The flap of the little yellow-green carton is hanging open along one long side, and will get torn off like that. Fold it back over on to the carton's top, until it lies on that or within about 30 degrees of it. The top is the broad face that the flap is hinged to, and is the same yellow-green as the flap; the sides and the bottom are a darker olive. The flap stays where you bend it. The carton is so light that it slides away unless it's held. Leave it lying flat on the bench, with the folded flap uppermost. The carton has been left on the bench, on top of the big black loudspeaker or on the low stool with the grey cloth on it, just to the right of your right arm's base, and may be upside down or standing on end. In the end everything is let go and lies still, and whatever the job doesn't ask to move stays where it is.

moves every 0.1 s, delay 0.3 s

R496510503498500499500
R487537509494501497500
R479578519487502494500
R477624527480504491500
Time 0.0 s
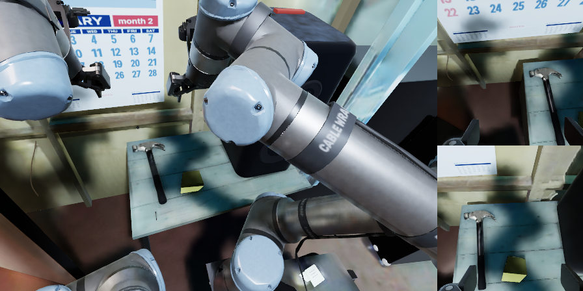C546 R492589374488588546595498530088 L427586358487588546596499528088

R482610523482503492500
R491639524478504492500
R498606516483503495500
R509628514479505495500
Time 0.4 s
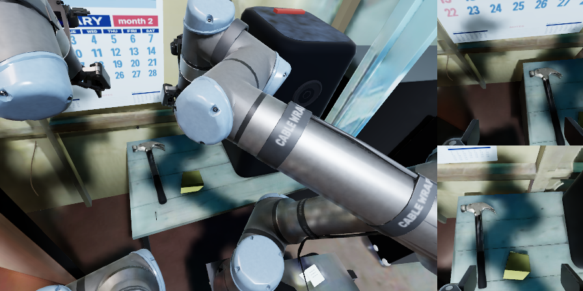C546 R488604378492592538596496529088 L427586358487588546596499528088

R520639507476506496500
R520613504481505497500
R525610498481505499500
R524587495485504500500
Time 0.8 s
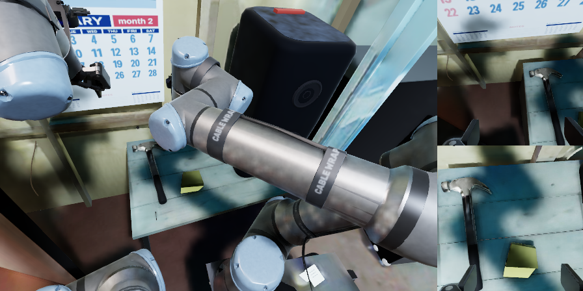C546 R487633383498597522596496526088 L427586358487588546596499528088

R518561495489503500500
R512539496493502500500
R507521497496501500500
R504511499
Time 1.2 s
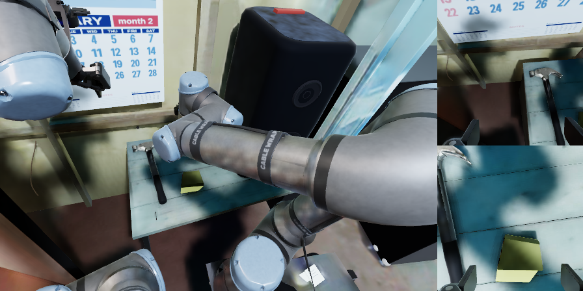C546 R492662383501600505597498522088 L427586358487588546596499528088

R502505499
R501503500
hold
hold
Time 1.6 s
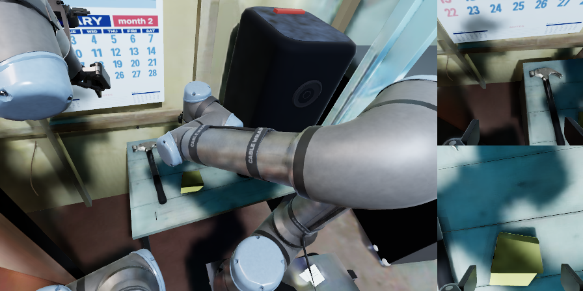C546 R494667382501600502598499521088 L427586358487588546596499528088

hold
hold
hold
R500505500
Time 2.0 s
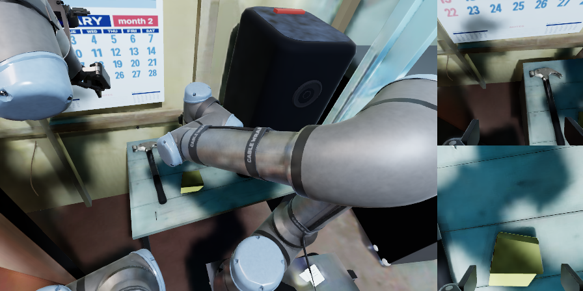C546 R494668382501600502598499521088 L427586358487588546596499528088

R501511501
R501517501
R502521501
R502523502499499500500
R502524502
R502524502
R502519501
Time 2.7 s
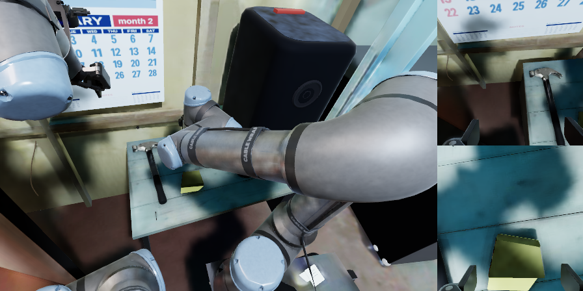C546 R494671383501600502598499521088 L427586358487588546596499528088

R502518501
R501517500
R501516500
R500516500
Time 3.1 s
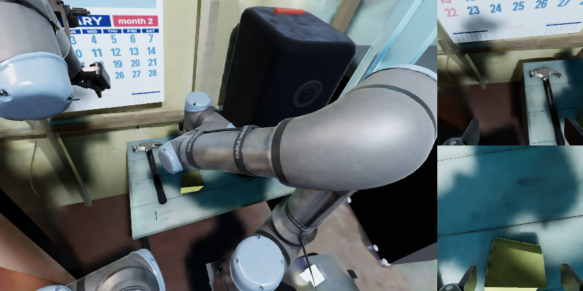C546 R495677383501600501597499522088 L427586358487588546596499528088

R500515500
R500514500
R500513500
R501512500
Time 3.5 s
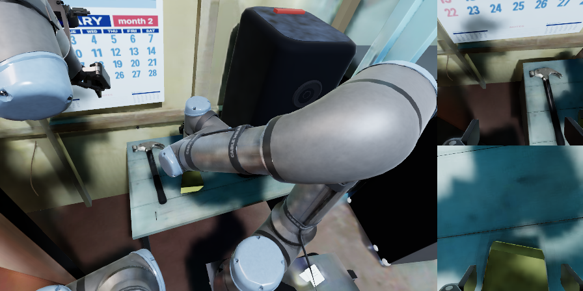C546 R495680383501600501597499522088 L427586358487588546596499528088

R501510500
R501509500
R500508500
R500508500
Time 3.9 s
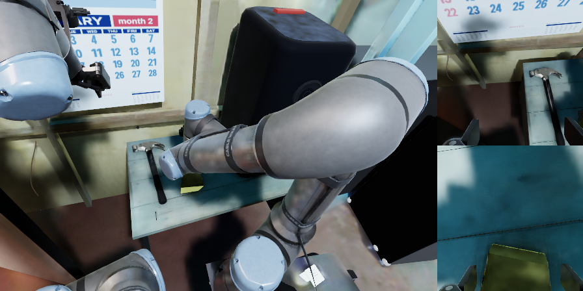C546 R495684383501600501597499522088 L427586358487588546596499528088

R500507500
R500506500
R500506500
R500505500
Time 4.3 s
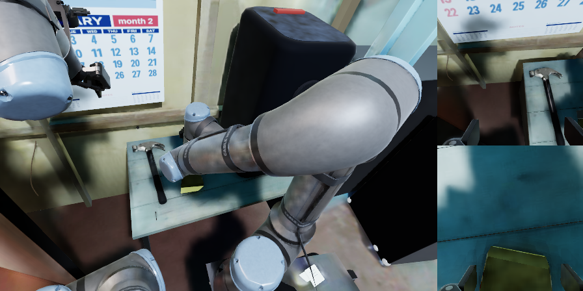C546 R495685383501600501597499522088 L427586358487588546596499528088

R500505500
R500505500
R500504500
R500504500
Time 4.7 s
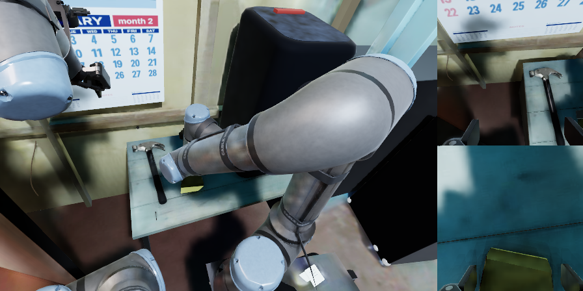C546 R495687383501600501597499522088 L427586358487588546596499528088

R500504500
R500504500
R500504500
R500504500
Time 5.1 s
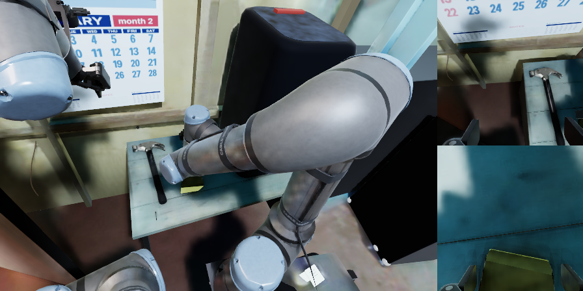C546 R495688383501600501597499522088 L427586358487588546596499528088

R500503500
R500502500
hold
R500500500499500500460
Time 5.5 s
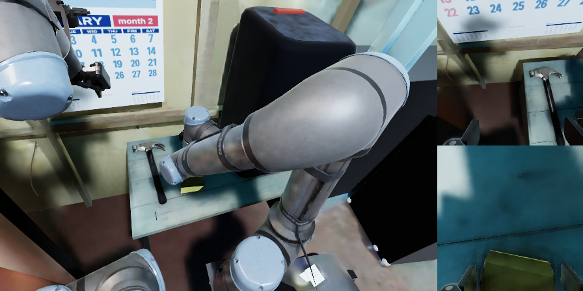C546 R495689383501600501597499522088 L427586358487588546596499528088

R500499500499500500460
R500499500499500500460
hold
R500499500500500500460
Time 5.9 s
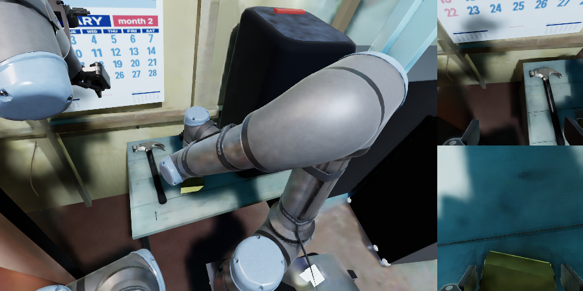C546 R495689383501600500597499522087 L427586358487588546596499528088

R500499500500500500460
R501488500500500500460
R502476501
R504461502505499504490
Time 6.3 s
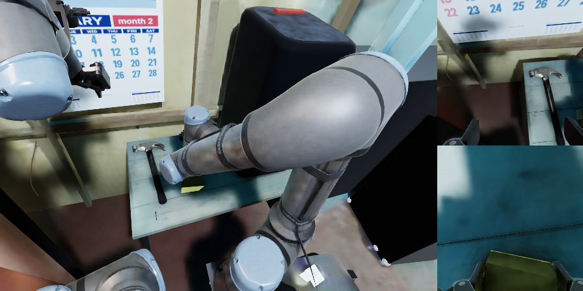C546 R495689383501600500597499522073 L427586358487588546596499528088

R506449502509499507490
R507443502515498512490
R508441501519497516490
R507441501521496519490
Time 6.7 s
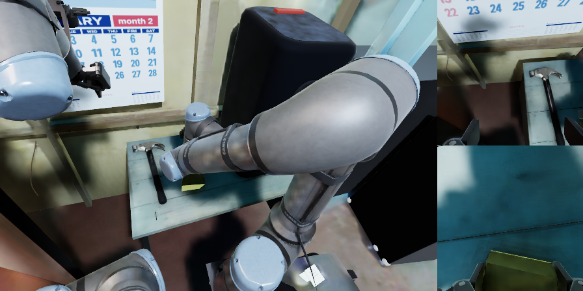C546 R496684383500600501597500523073 L427586358487588546596499528088

R506441501523496521490
R504440500523495522490
R503440499523495523490
R502438498523495523490
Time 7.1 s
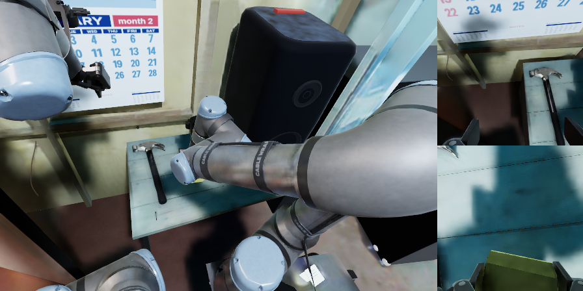C546 R497669384486598517596510526073 L427586358487588546596499528088

R501437497523495523490
R500436496523495523490
R498435495523495523490
R497434494523495523490
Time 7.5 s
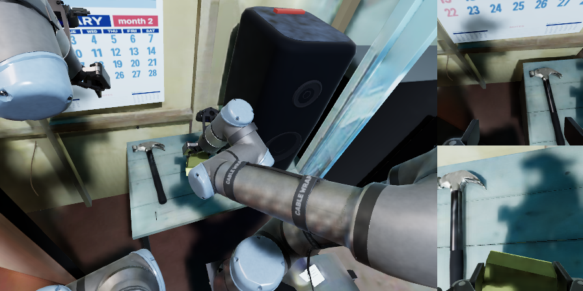C546 R498656384469590532593521532073 L427586358487588546596499528088

R495433493523495523490
R494432492523496524490
R493431491523496524490
R492430490522496524490
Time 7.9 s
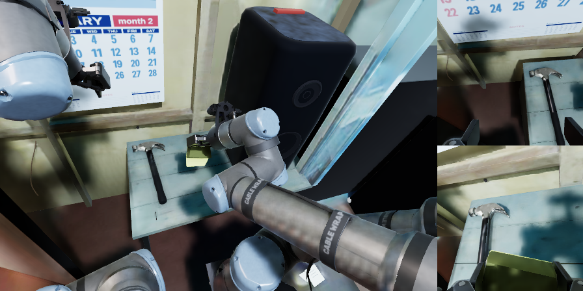C546 R497640383451575546586531540073 L427586358487588546596499528088

R492429489522495524490
R491429488522495524490
R491429487522495524490
R491429486522495524490
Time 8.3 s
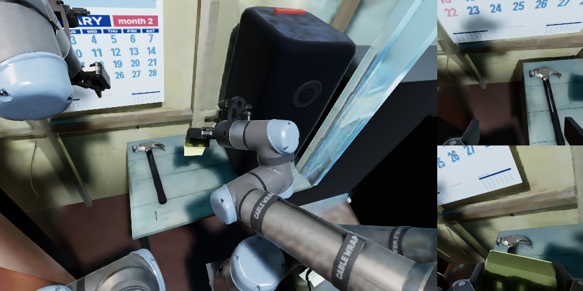C546 R495621381435551557576540551073 L427586358487588546596499528088

R492430486522495524490
R493431486522496524490
R494432485522496525490
R496433485522496525490
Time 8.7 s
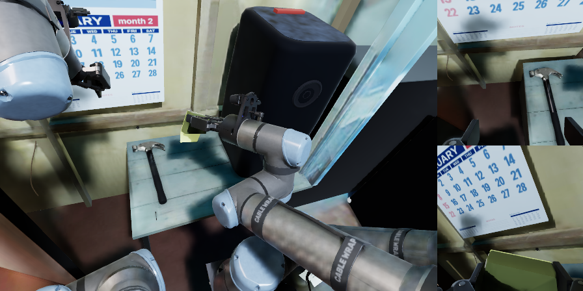C546 R493606379426529561567543561073 L427586358487588546596499528088

R498434485521496525490
R502435486521495524490
R504435486522495524490
R509437487522496524490
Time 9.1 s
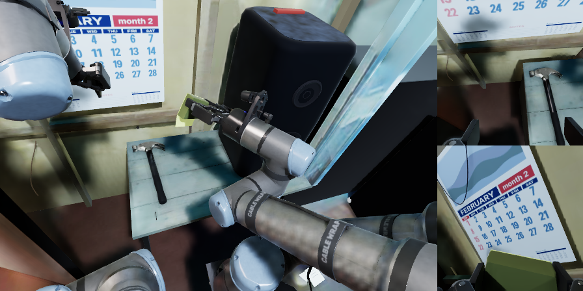C546 R491587376421498561554543572073 L427586358487588546596499528088

R513439488522496524490
R520442489522496524490
R525444490523496524490
R521459493517497518490
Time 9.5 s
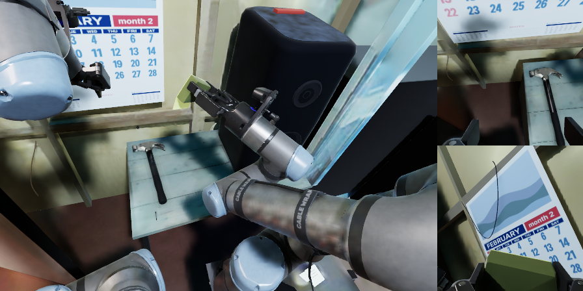C546 R492572373421472555543539581073 L427586358487588546596499528088

R515473495512498512490
R509486497507499507490
R505493498504499503490
R502497499
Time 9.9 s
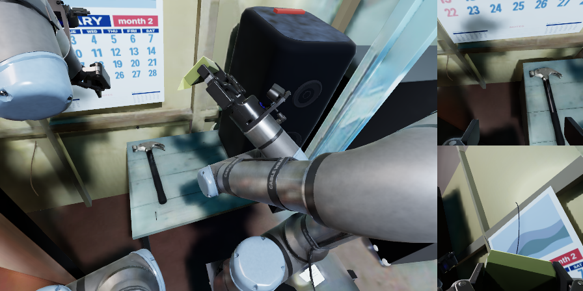C546 R497560371426452547535533588073 L427586358487588546596499528088

R501499499
hold
L505500500500501498500
L518499501500503494500
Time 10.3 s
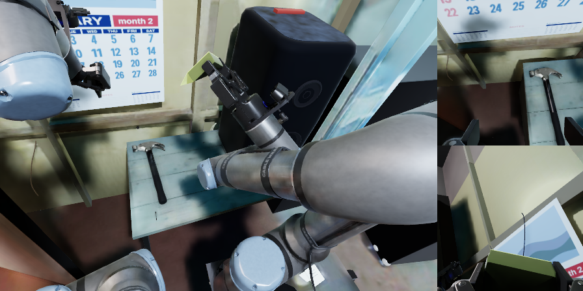C546 R498558371428447544533530590073 L427586358487588546596499528088

L539498502501506486500
L563493501502509478500
L586486499502511469500
L605477495503513462500
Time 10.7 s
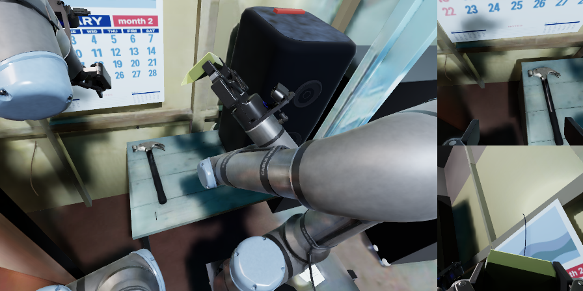C546 R498557370428446544532530590073 L429586358490588546596497526088

L617465491502513456500
L622454486502513453500
L620443483502511452500
L611436480501510453500
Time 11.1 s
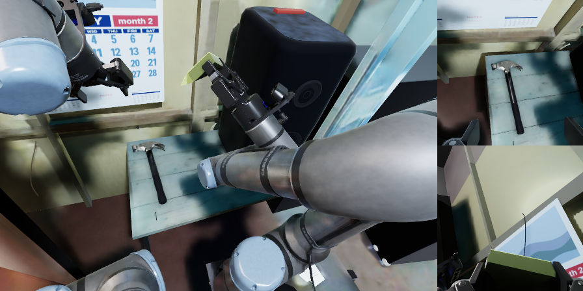C546 R498558370428446544532530590073 L447583358513587548595475518088

L596435480501508457500
L577440482501506463500
L555452486500504472500
L535467491500502482500
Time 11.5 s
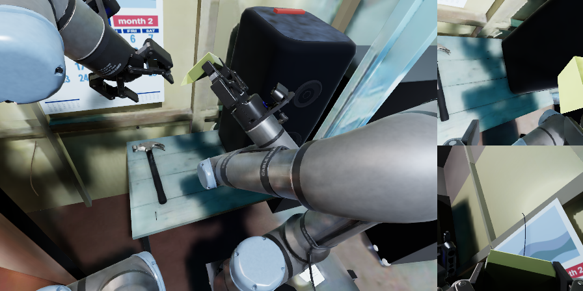C546 R498558370428446544533530590073 L476572354550574546580440509088

L520480494500501490500
L510489497500500495500
L505494498
L503497499
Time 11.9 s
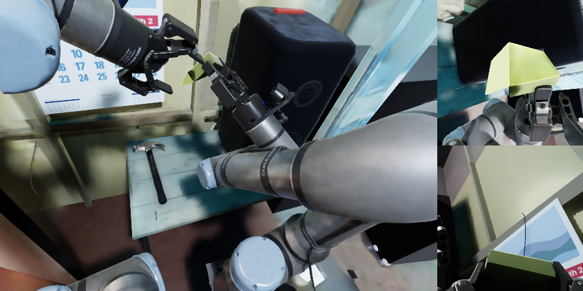C546 R498558370428446544533530590073 L491560351569558543562422506088

L501498499
hold
hold
hold
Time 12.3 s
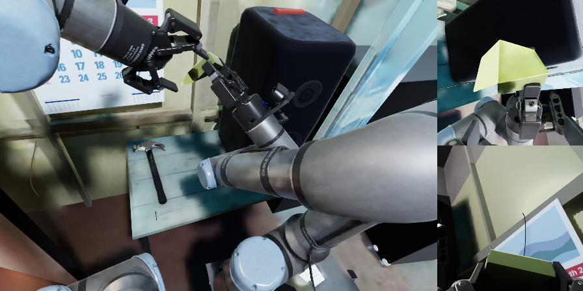C546 R498558370428446544532530590073 L492558350570556543560420506088

hold
hold
L503504505
L507507509500499499500
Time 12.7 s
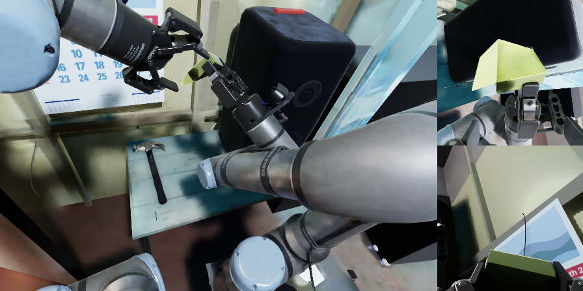C546 R498558370428446544532530590073 L493558350571556544560420506088

L510510513
L512513515498498499500
L513513516
L514514516498498499500
L514514517
L511511513
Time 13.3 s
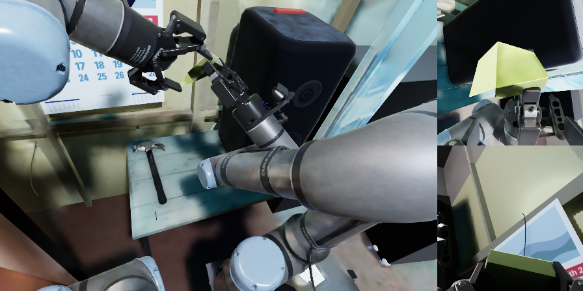C546 R498558370428446544532530590073 L495559353570556544559420506088

L508508515
L505505517500500502500
L503503520500500503500
L502501522501500504500
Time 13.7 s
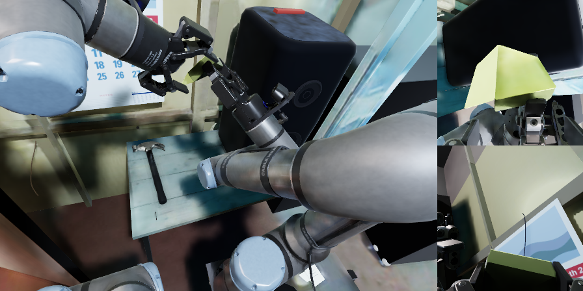C546 R498558370428446544532530590073 L498562357570556545559420508088

L500498523501501506500
L498496523502502507500
L496494523502502507500
L496494520502502507500
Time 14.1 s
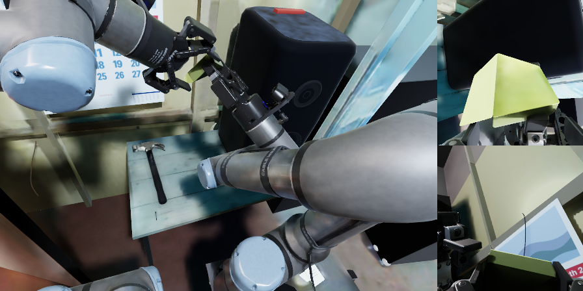C546 R498558370428446544532530590073 L498563361569557545561421507088

L496492520502503507500
L496491520503503508500
L496490521503503508500
L496492517502503507500
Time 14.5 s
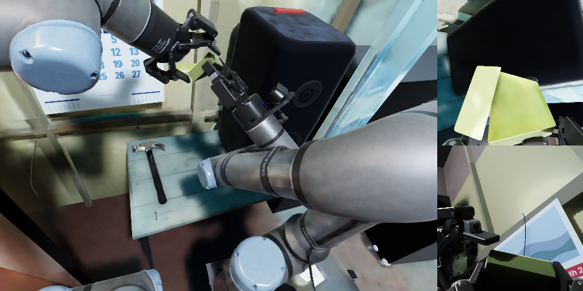C546 R498558370428446544532530590073 L498561366566560545565424506088

L499489516503503508500
L502486515503503510500
L507486512503503508500
L512486509502502507500
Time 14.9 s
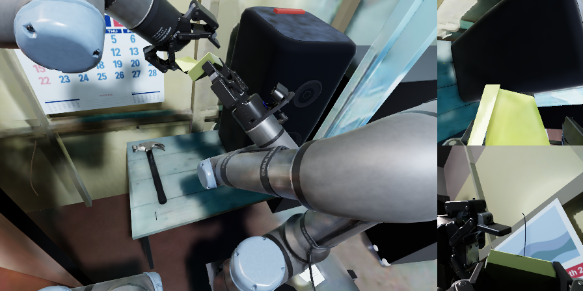C546 R498558370428446544532530590073 L496559371563564545570429502088

L515489506501502504500
L517492503
L517497500
L515501498
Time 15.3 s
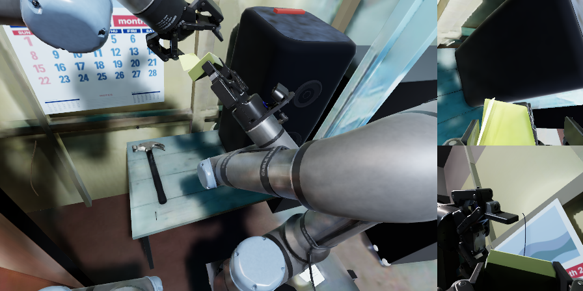C546 R498558370428446544532530590073 L498555374560567544575434499088

L511502498
L508503499
L500503501
L495502503
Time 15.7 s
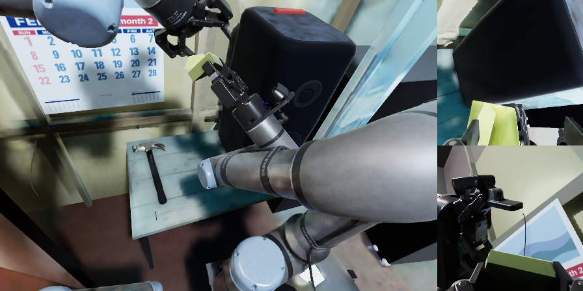C546 R498558370428446544532530590073 L501554374560567544575434498088

L491501504
L489500504
L489501503
L490503502
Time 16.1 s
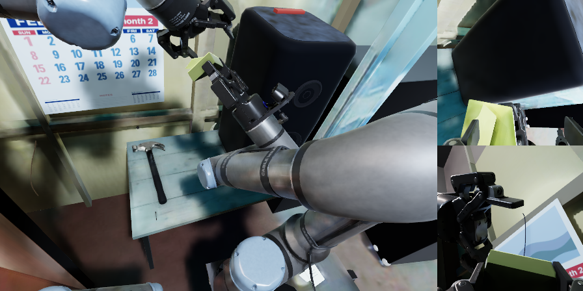C546 R498558370428446544532530590073 L502555373560567544575434498088

L491505501
L492506500
L493507499
L493507499
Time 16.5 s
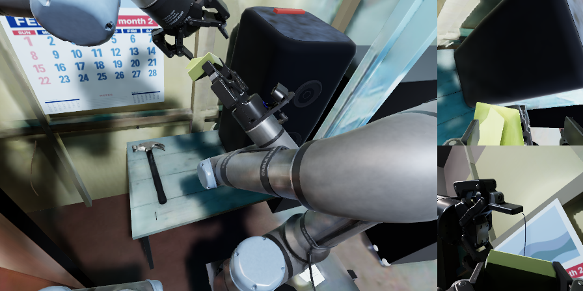C546 R498558370428446544532530590073 L499555374560567544575434498088

L495506499
L495505499
L496505499
L496505499
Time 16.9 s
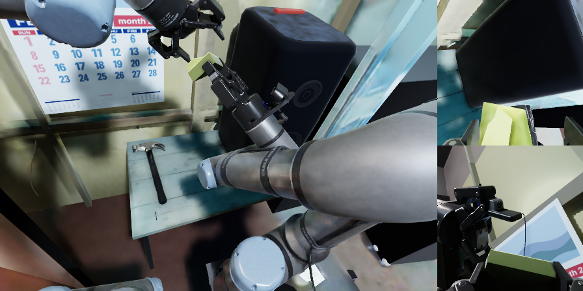C546 R498558370428446544532530590073 L497556374560567544575434498088

L496505499
L497504499
L497504499
L497504500
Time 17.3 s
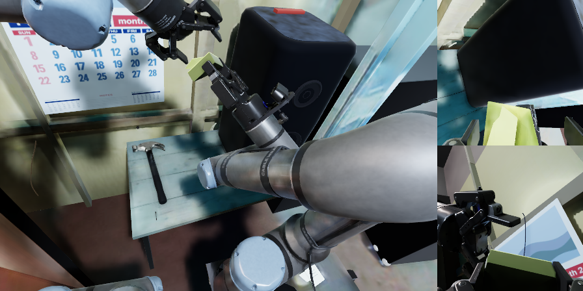C546 R498558370428446544532530590073 L496557374560567544575434498088

L497504500
L497504500
L497504499
L497504499
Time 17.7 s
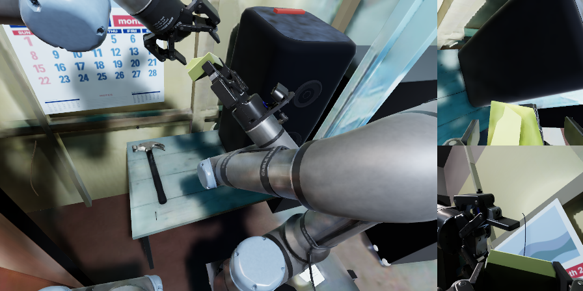C546 R498558370428446544532530590073 L495558374560567544575434498088

L497504499
L497504499
L498504499
L499503500
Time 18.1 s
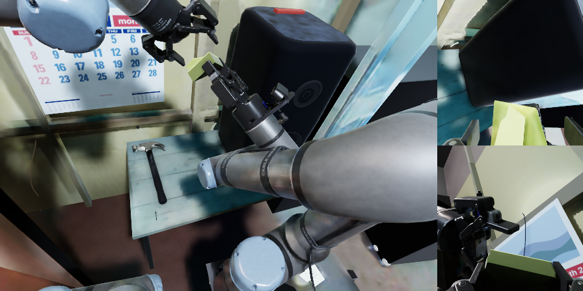C546 R498558370428446544532530590073 L495558374560567544575434498088

L499503500
L500502500
hold
hold
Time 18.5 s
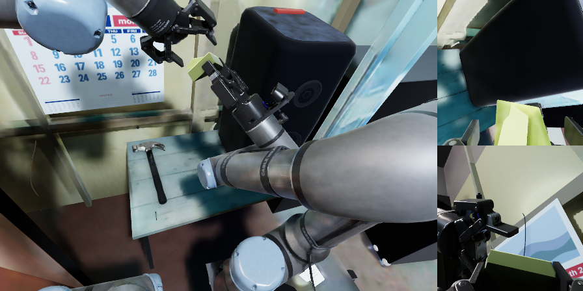C546 R498558370428446544532530590073 L494559374560567544575434498088

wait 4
L502501499
L503503497
L505505496
L505506496
L505506496
L505506496
L504505496
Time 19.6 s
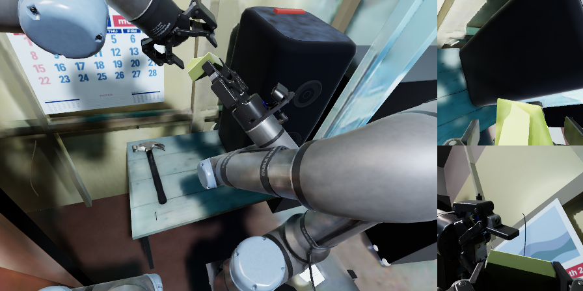C546 R498558370428446544532530590073 L495560373560567544575434498088

L504505497
L503504497
L503504497
L503503498
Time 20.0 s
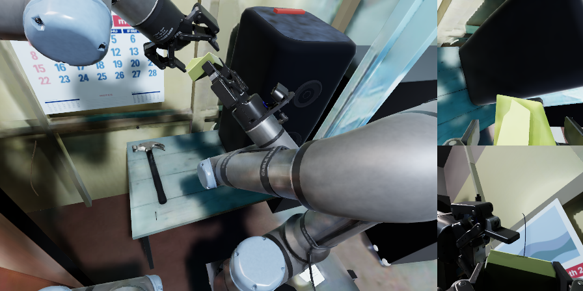C546 R498558370428446544532530590073 L496561372560567544575434498088

L503503498
L502503498
L502503498
L502503498
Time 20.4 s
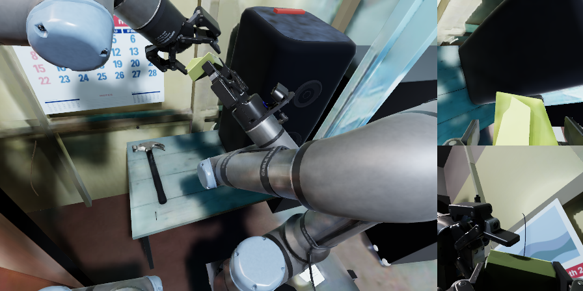C546 R498558370428446544532530590073 L497562372560567544575434498088

L502503498
L502503498
L502503498
L502503498
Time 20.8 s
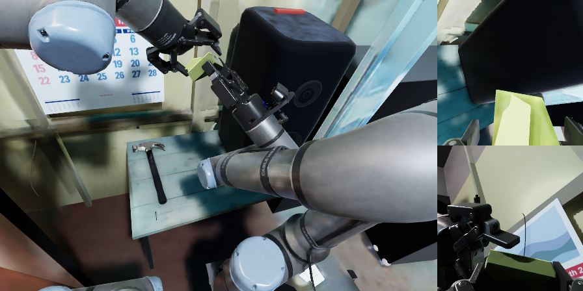C546 R498558370428446544532530590073 L497563371560567544575434498088

L502501499500500500460
L501500499500500500460
L501500499500500500460
L500499500
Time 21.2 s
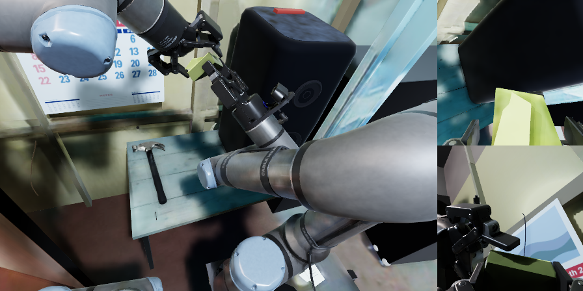C546 R498558370428446544532530590073 L498563371560567544575434498088

L500500500500500501460
L500500500500500501460
L500500500500500500460
L500500500500500500460
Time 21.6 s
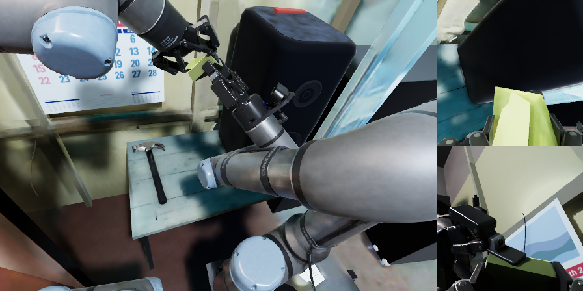C546 R498558370428446544533530590073 L498563370560567544575434498057

R500499500500500500514 L500500500500500500460
R500499500500500500514
R500499500500500500514
R500499500500500500514
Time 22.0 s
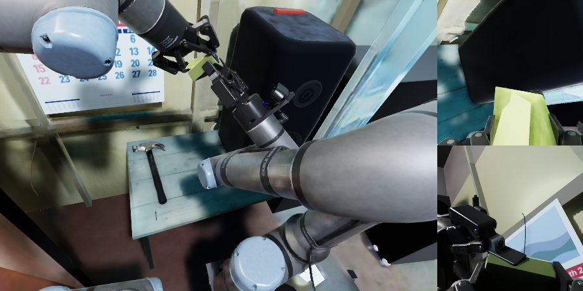C546 R498558370428446544533530590073 L498563370559567544576435498057

R500499500500500500510
hold
R504503497
R509506494
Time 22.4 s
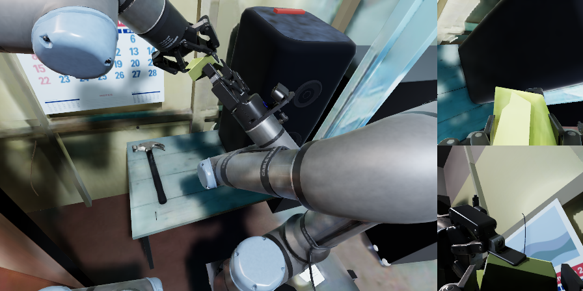C546 R498558370428446544533530590087 L498563370559567544576435498057

R513509492
R515512491
R515513491
R515513491
R513512492
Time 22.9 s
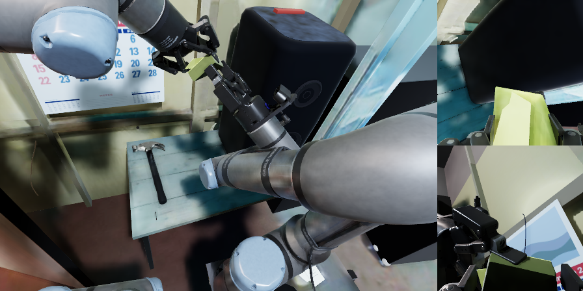C546 R500558369428446544532530590087 L498563370559567544576435498057

R512511493
R511510494
R510509494
R509508495
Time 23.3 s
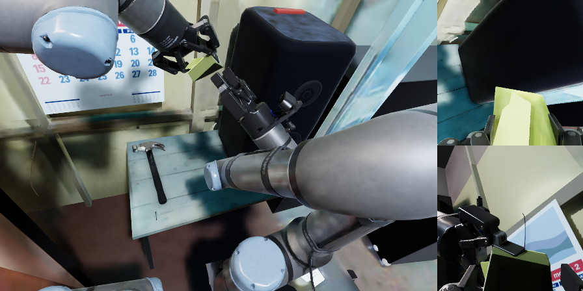C546 R503561367428446544532530590087 L498563370559567544576435498057

R508508495
R508507496
R507507496
R506506496
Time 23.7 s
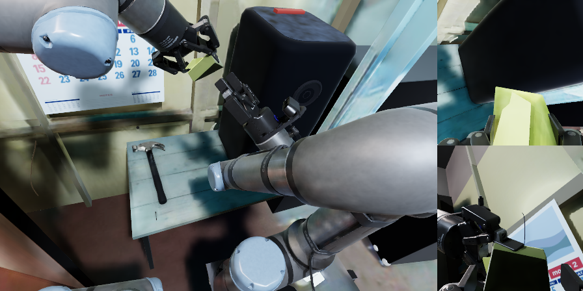C546 R506563366428446544532530590087 L498563370559567544576435498057

R506506497
R505505497
R505505498
R504504498
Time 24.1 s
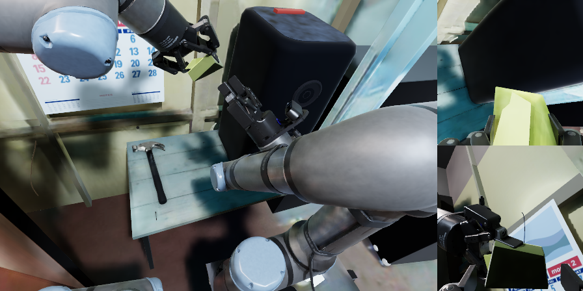C546 R507564365428446544532530590087 L498563370559567544576435498057

R504504498
R504504498
R503504498
R503504498
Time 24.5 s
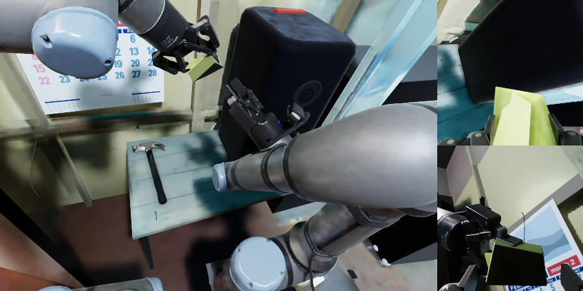C546 R509565364428446544532530590087 L498563370559567544576435498057

R503504498
R503504499
R503503499
R503503499
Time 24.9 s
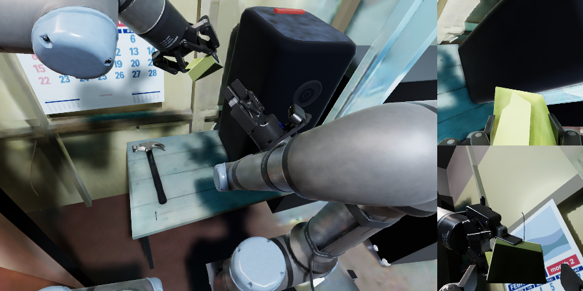C546 R509566363428446544532530590087 L498563370559567544576435498057

R503503498
R503503498
R503503499
R502503499
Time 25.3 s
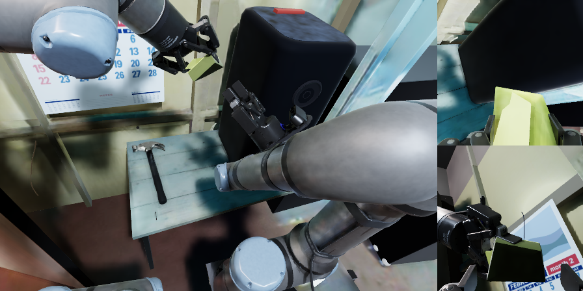C546 R510566363428446544532530590087 L498563370559567544576435498057

R501502500
hold
hold
hold
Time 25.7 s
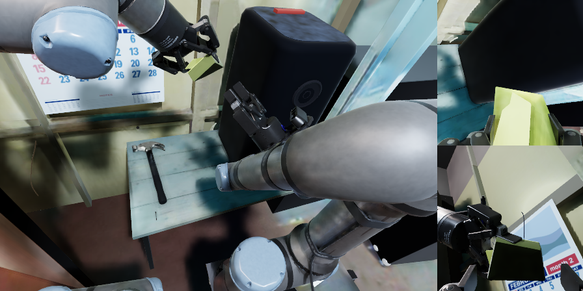C546 R511567363428446544532530590087 L498563370559567544576435498057

L500503504
L499511515502503501490
L498525531505507503490
L497543549509512505490
L496563566512517507490
L496583579516522509490
L497604587519526511490
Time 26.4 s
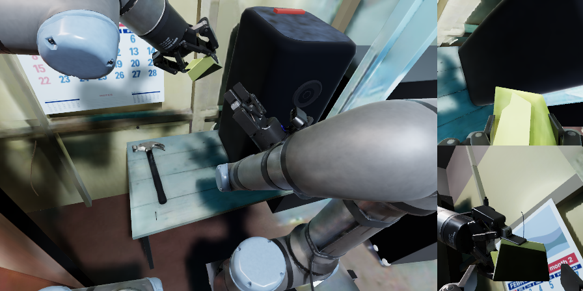C546 R511567363428446544533530590087 L498566374560567544576435495057

L498586568515521509490
L500601566517523510490
L502615562519525510490
L502595547516520508490
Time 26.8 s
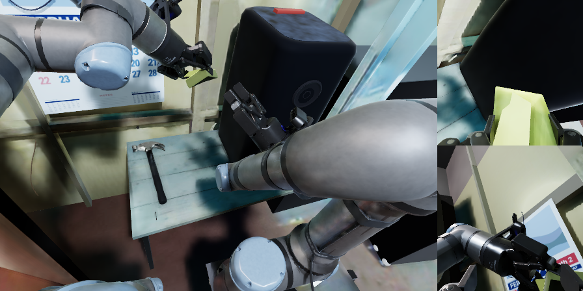C546 R511567363428446544533530590087 L497583392562566542578443475057

L504612545518523509490
L507625538521526509490
L506602527517521508490
L508615521519523508490
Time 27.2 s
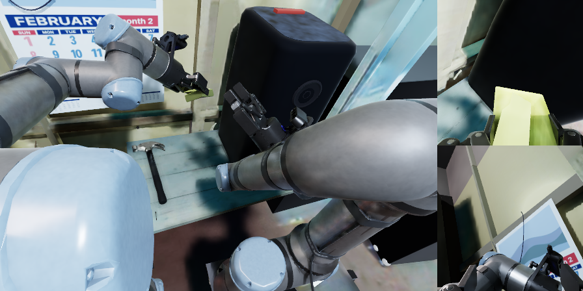C546 R511567363428446544533530590087 L496611408565565539575455451057

L510621512520524509490
L513630503522526509490
L511604499517521507490
L512601491518520507490
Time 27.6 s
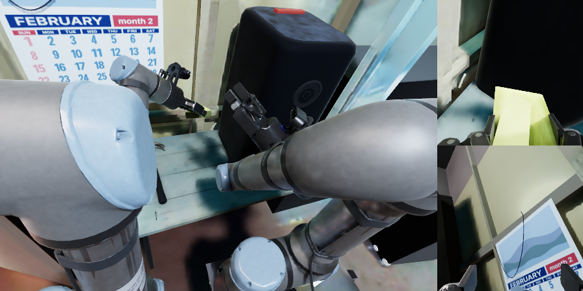C546 R511567363428446544533530590087 L498634415567564537567468433057

L512593486517519506490
L512588482516518506490
L511577481514516505490
L509559483511512504490
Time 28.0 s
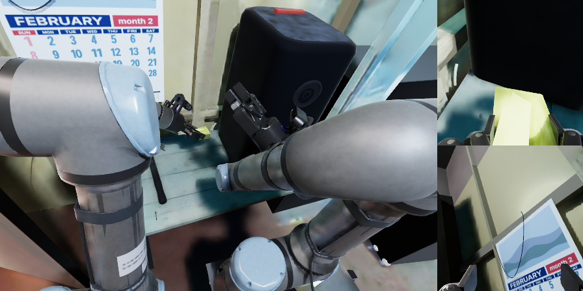C546 R511567363428446544533530590087 L500662416570563534555484418057

L506539487507508502490
L504523492504505501490
L503512495502503501490
L502506497
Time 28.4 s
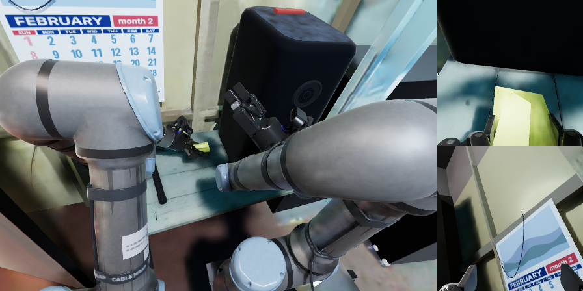C546 R511567363428446544533530590087 L503681411572562532543498410057

L501503498
L501502499
hold
L500502499
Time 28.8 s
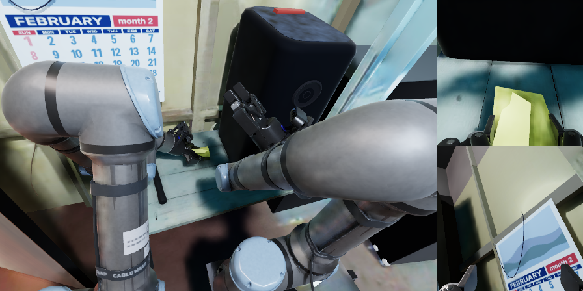C546 R511567363428446544533530590087 L503684410572562532541500409057

L500502500
L500502500
L500502500
L500502500
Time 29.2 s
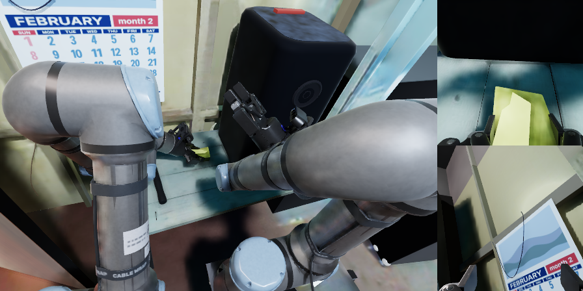C546 R511567363428446544533530590087 L503685410572562532540500408057

L500503500
L500503500
L500503500
L500503501
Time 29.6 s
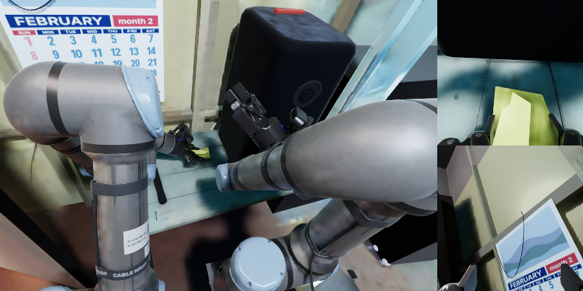C546 R511567363428446544533530590087 L503685410572562531540500408057

L500503501
L500503501
L500500500
hold
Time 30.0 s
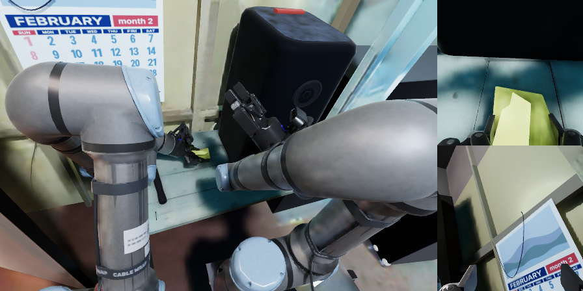C546 R511567363428446544533530590087 L503686410572562532540500408057

hold
L499498499
L499497499
L499496500
L498495500
L499495501
L499495501500500500532
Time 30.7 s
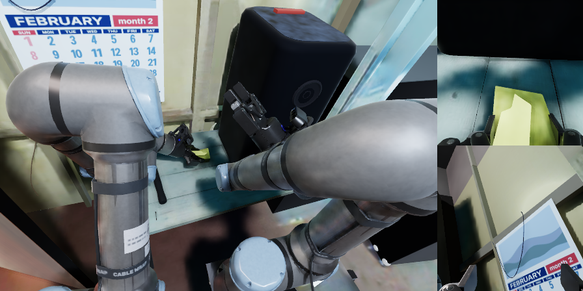C546 R511567363428446544533530590087 L503686410572562531540500408057

L499495501500500500532
L499496501501500500532
L499496502501500500532
L499497502501500500525
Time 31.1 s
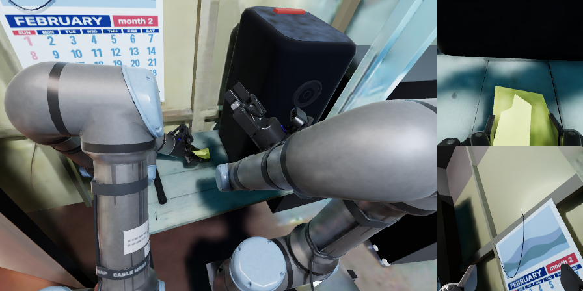C546 R511567363428446544533530590087 L503686409572562531540499408057

L499498501500500500509
L493490498
L486482495
L481470492
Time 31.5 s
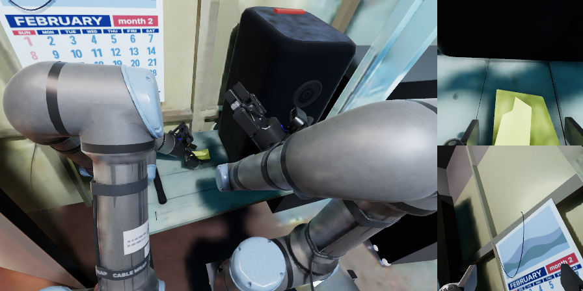C546 R511567363428446544533530590087 L503685410572562531540500408088

L478461489
L477452488
L477446488
L483457491
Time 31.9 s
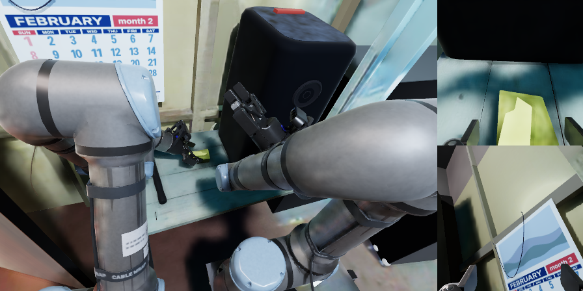C546 R511567363428446544533530590087 L500681409572562531540500408088

L489470493
L494484495
L498493497
L499498498
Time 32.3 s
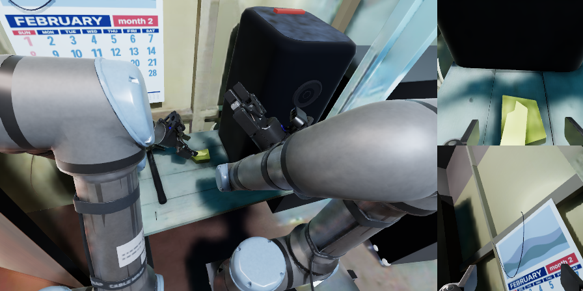C546 R511567363428446544533530590087 L495669407572562531540500408088

hold
hold
hold
hold
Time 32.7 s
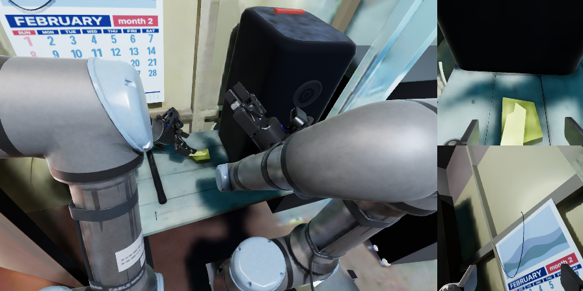C546 R511567363428446544533530590087 L494666406572562531540500408088

hold
hold
hold
hold
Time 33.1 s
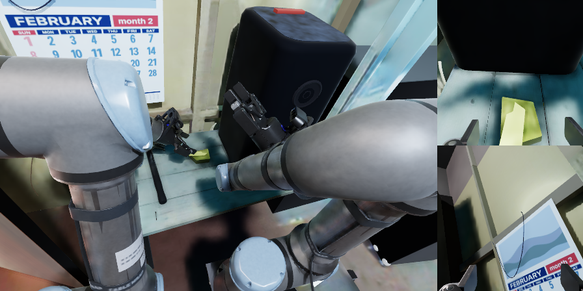C546 R511567363428446544533530590087 L494666406572562531540500408088

hold
hold
hold
hold
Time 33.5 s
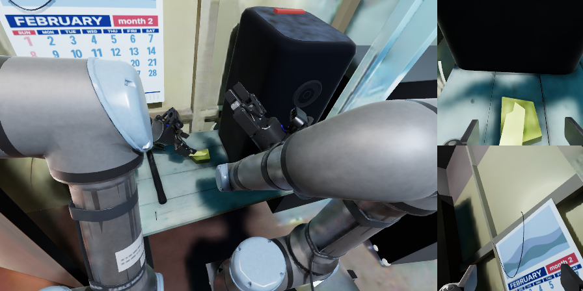C546 R511567363428446544533530590087 L494666406572562531540500408088

hold
hold
hold
hold
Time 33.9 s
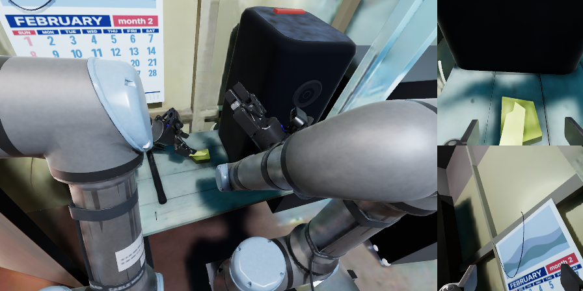C546 R511567363428446544533530590087 L494666406572562531540500408088

done
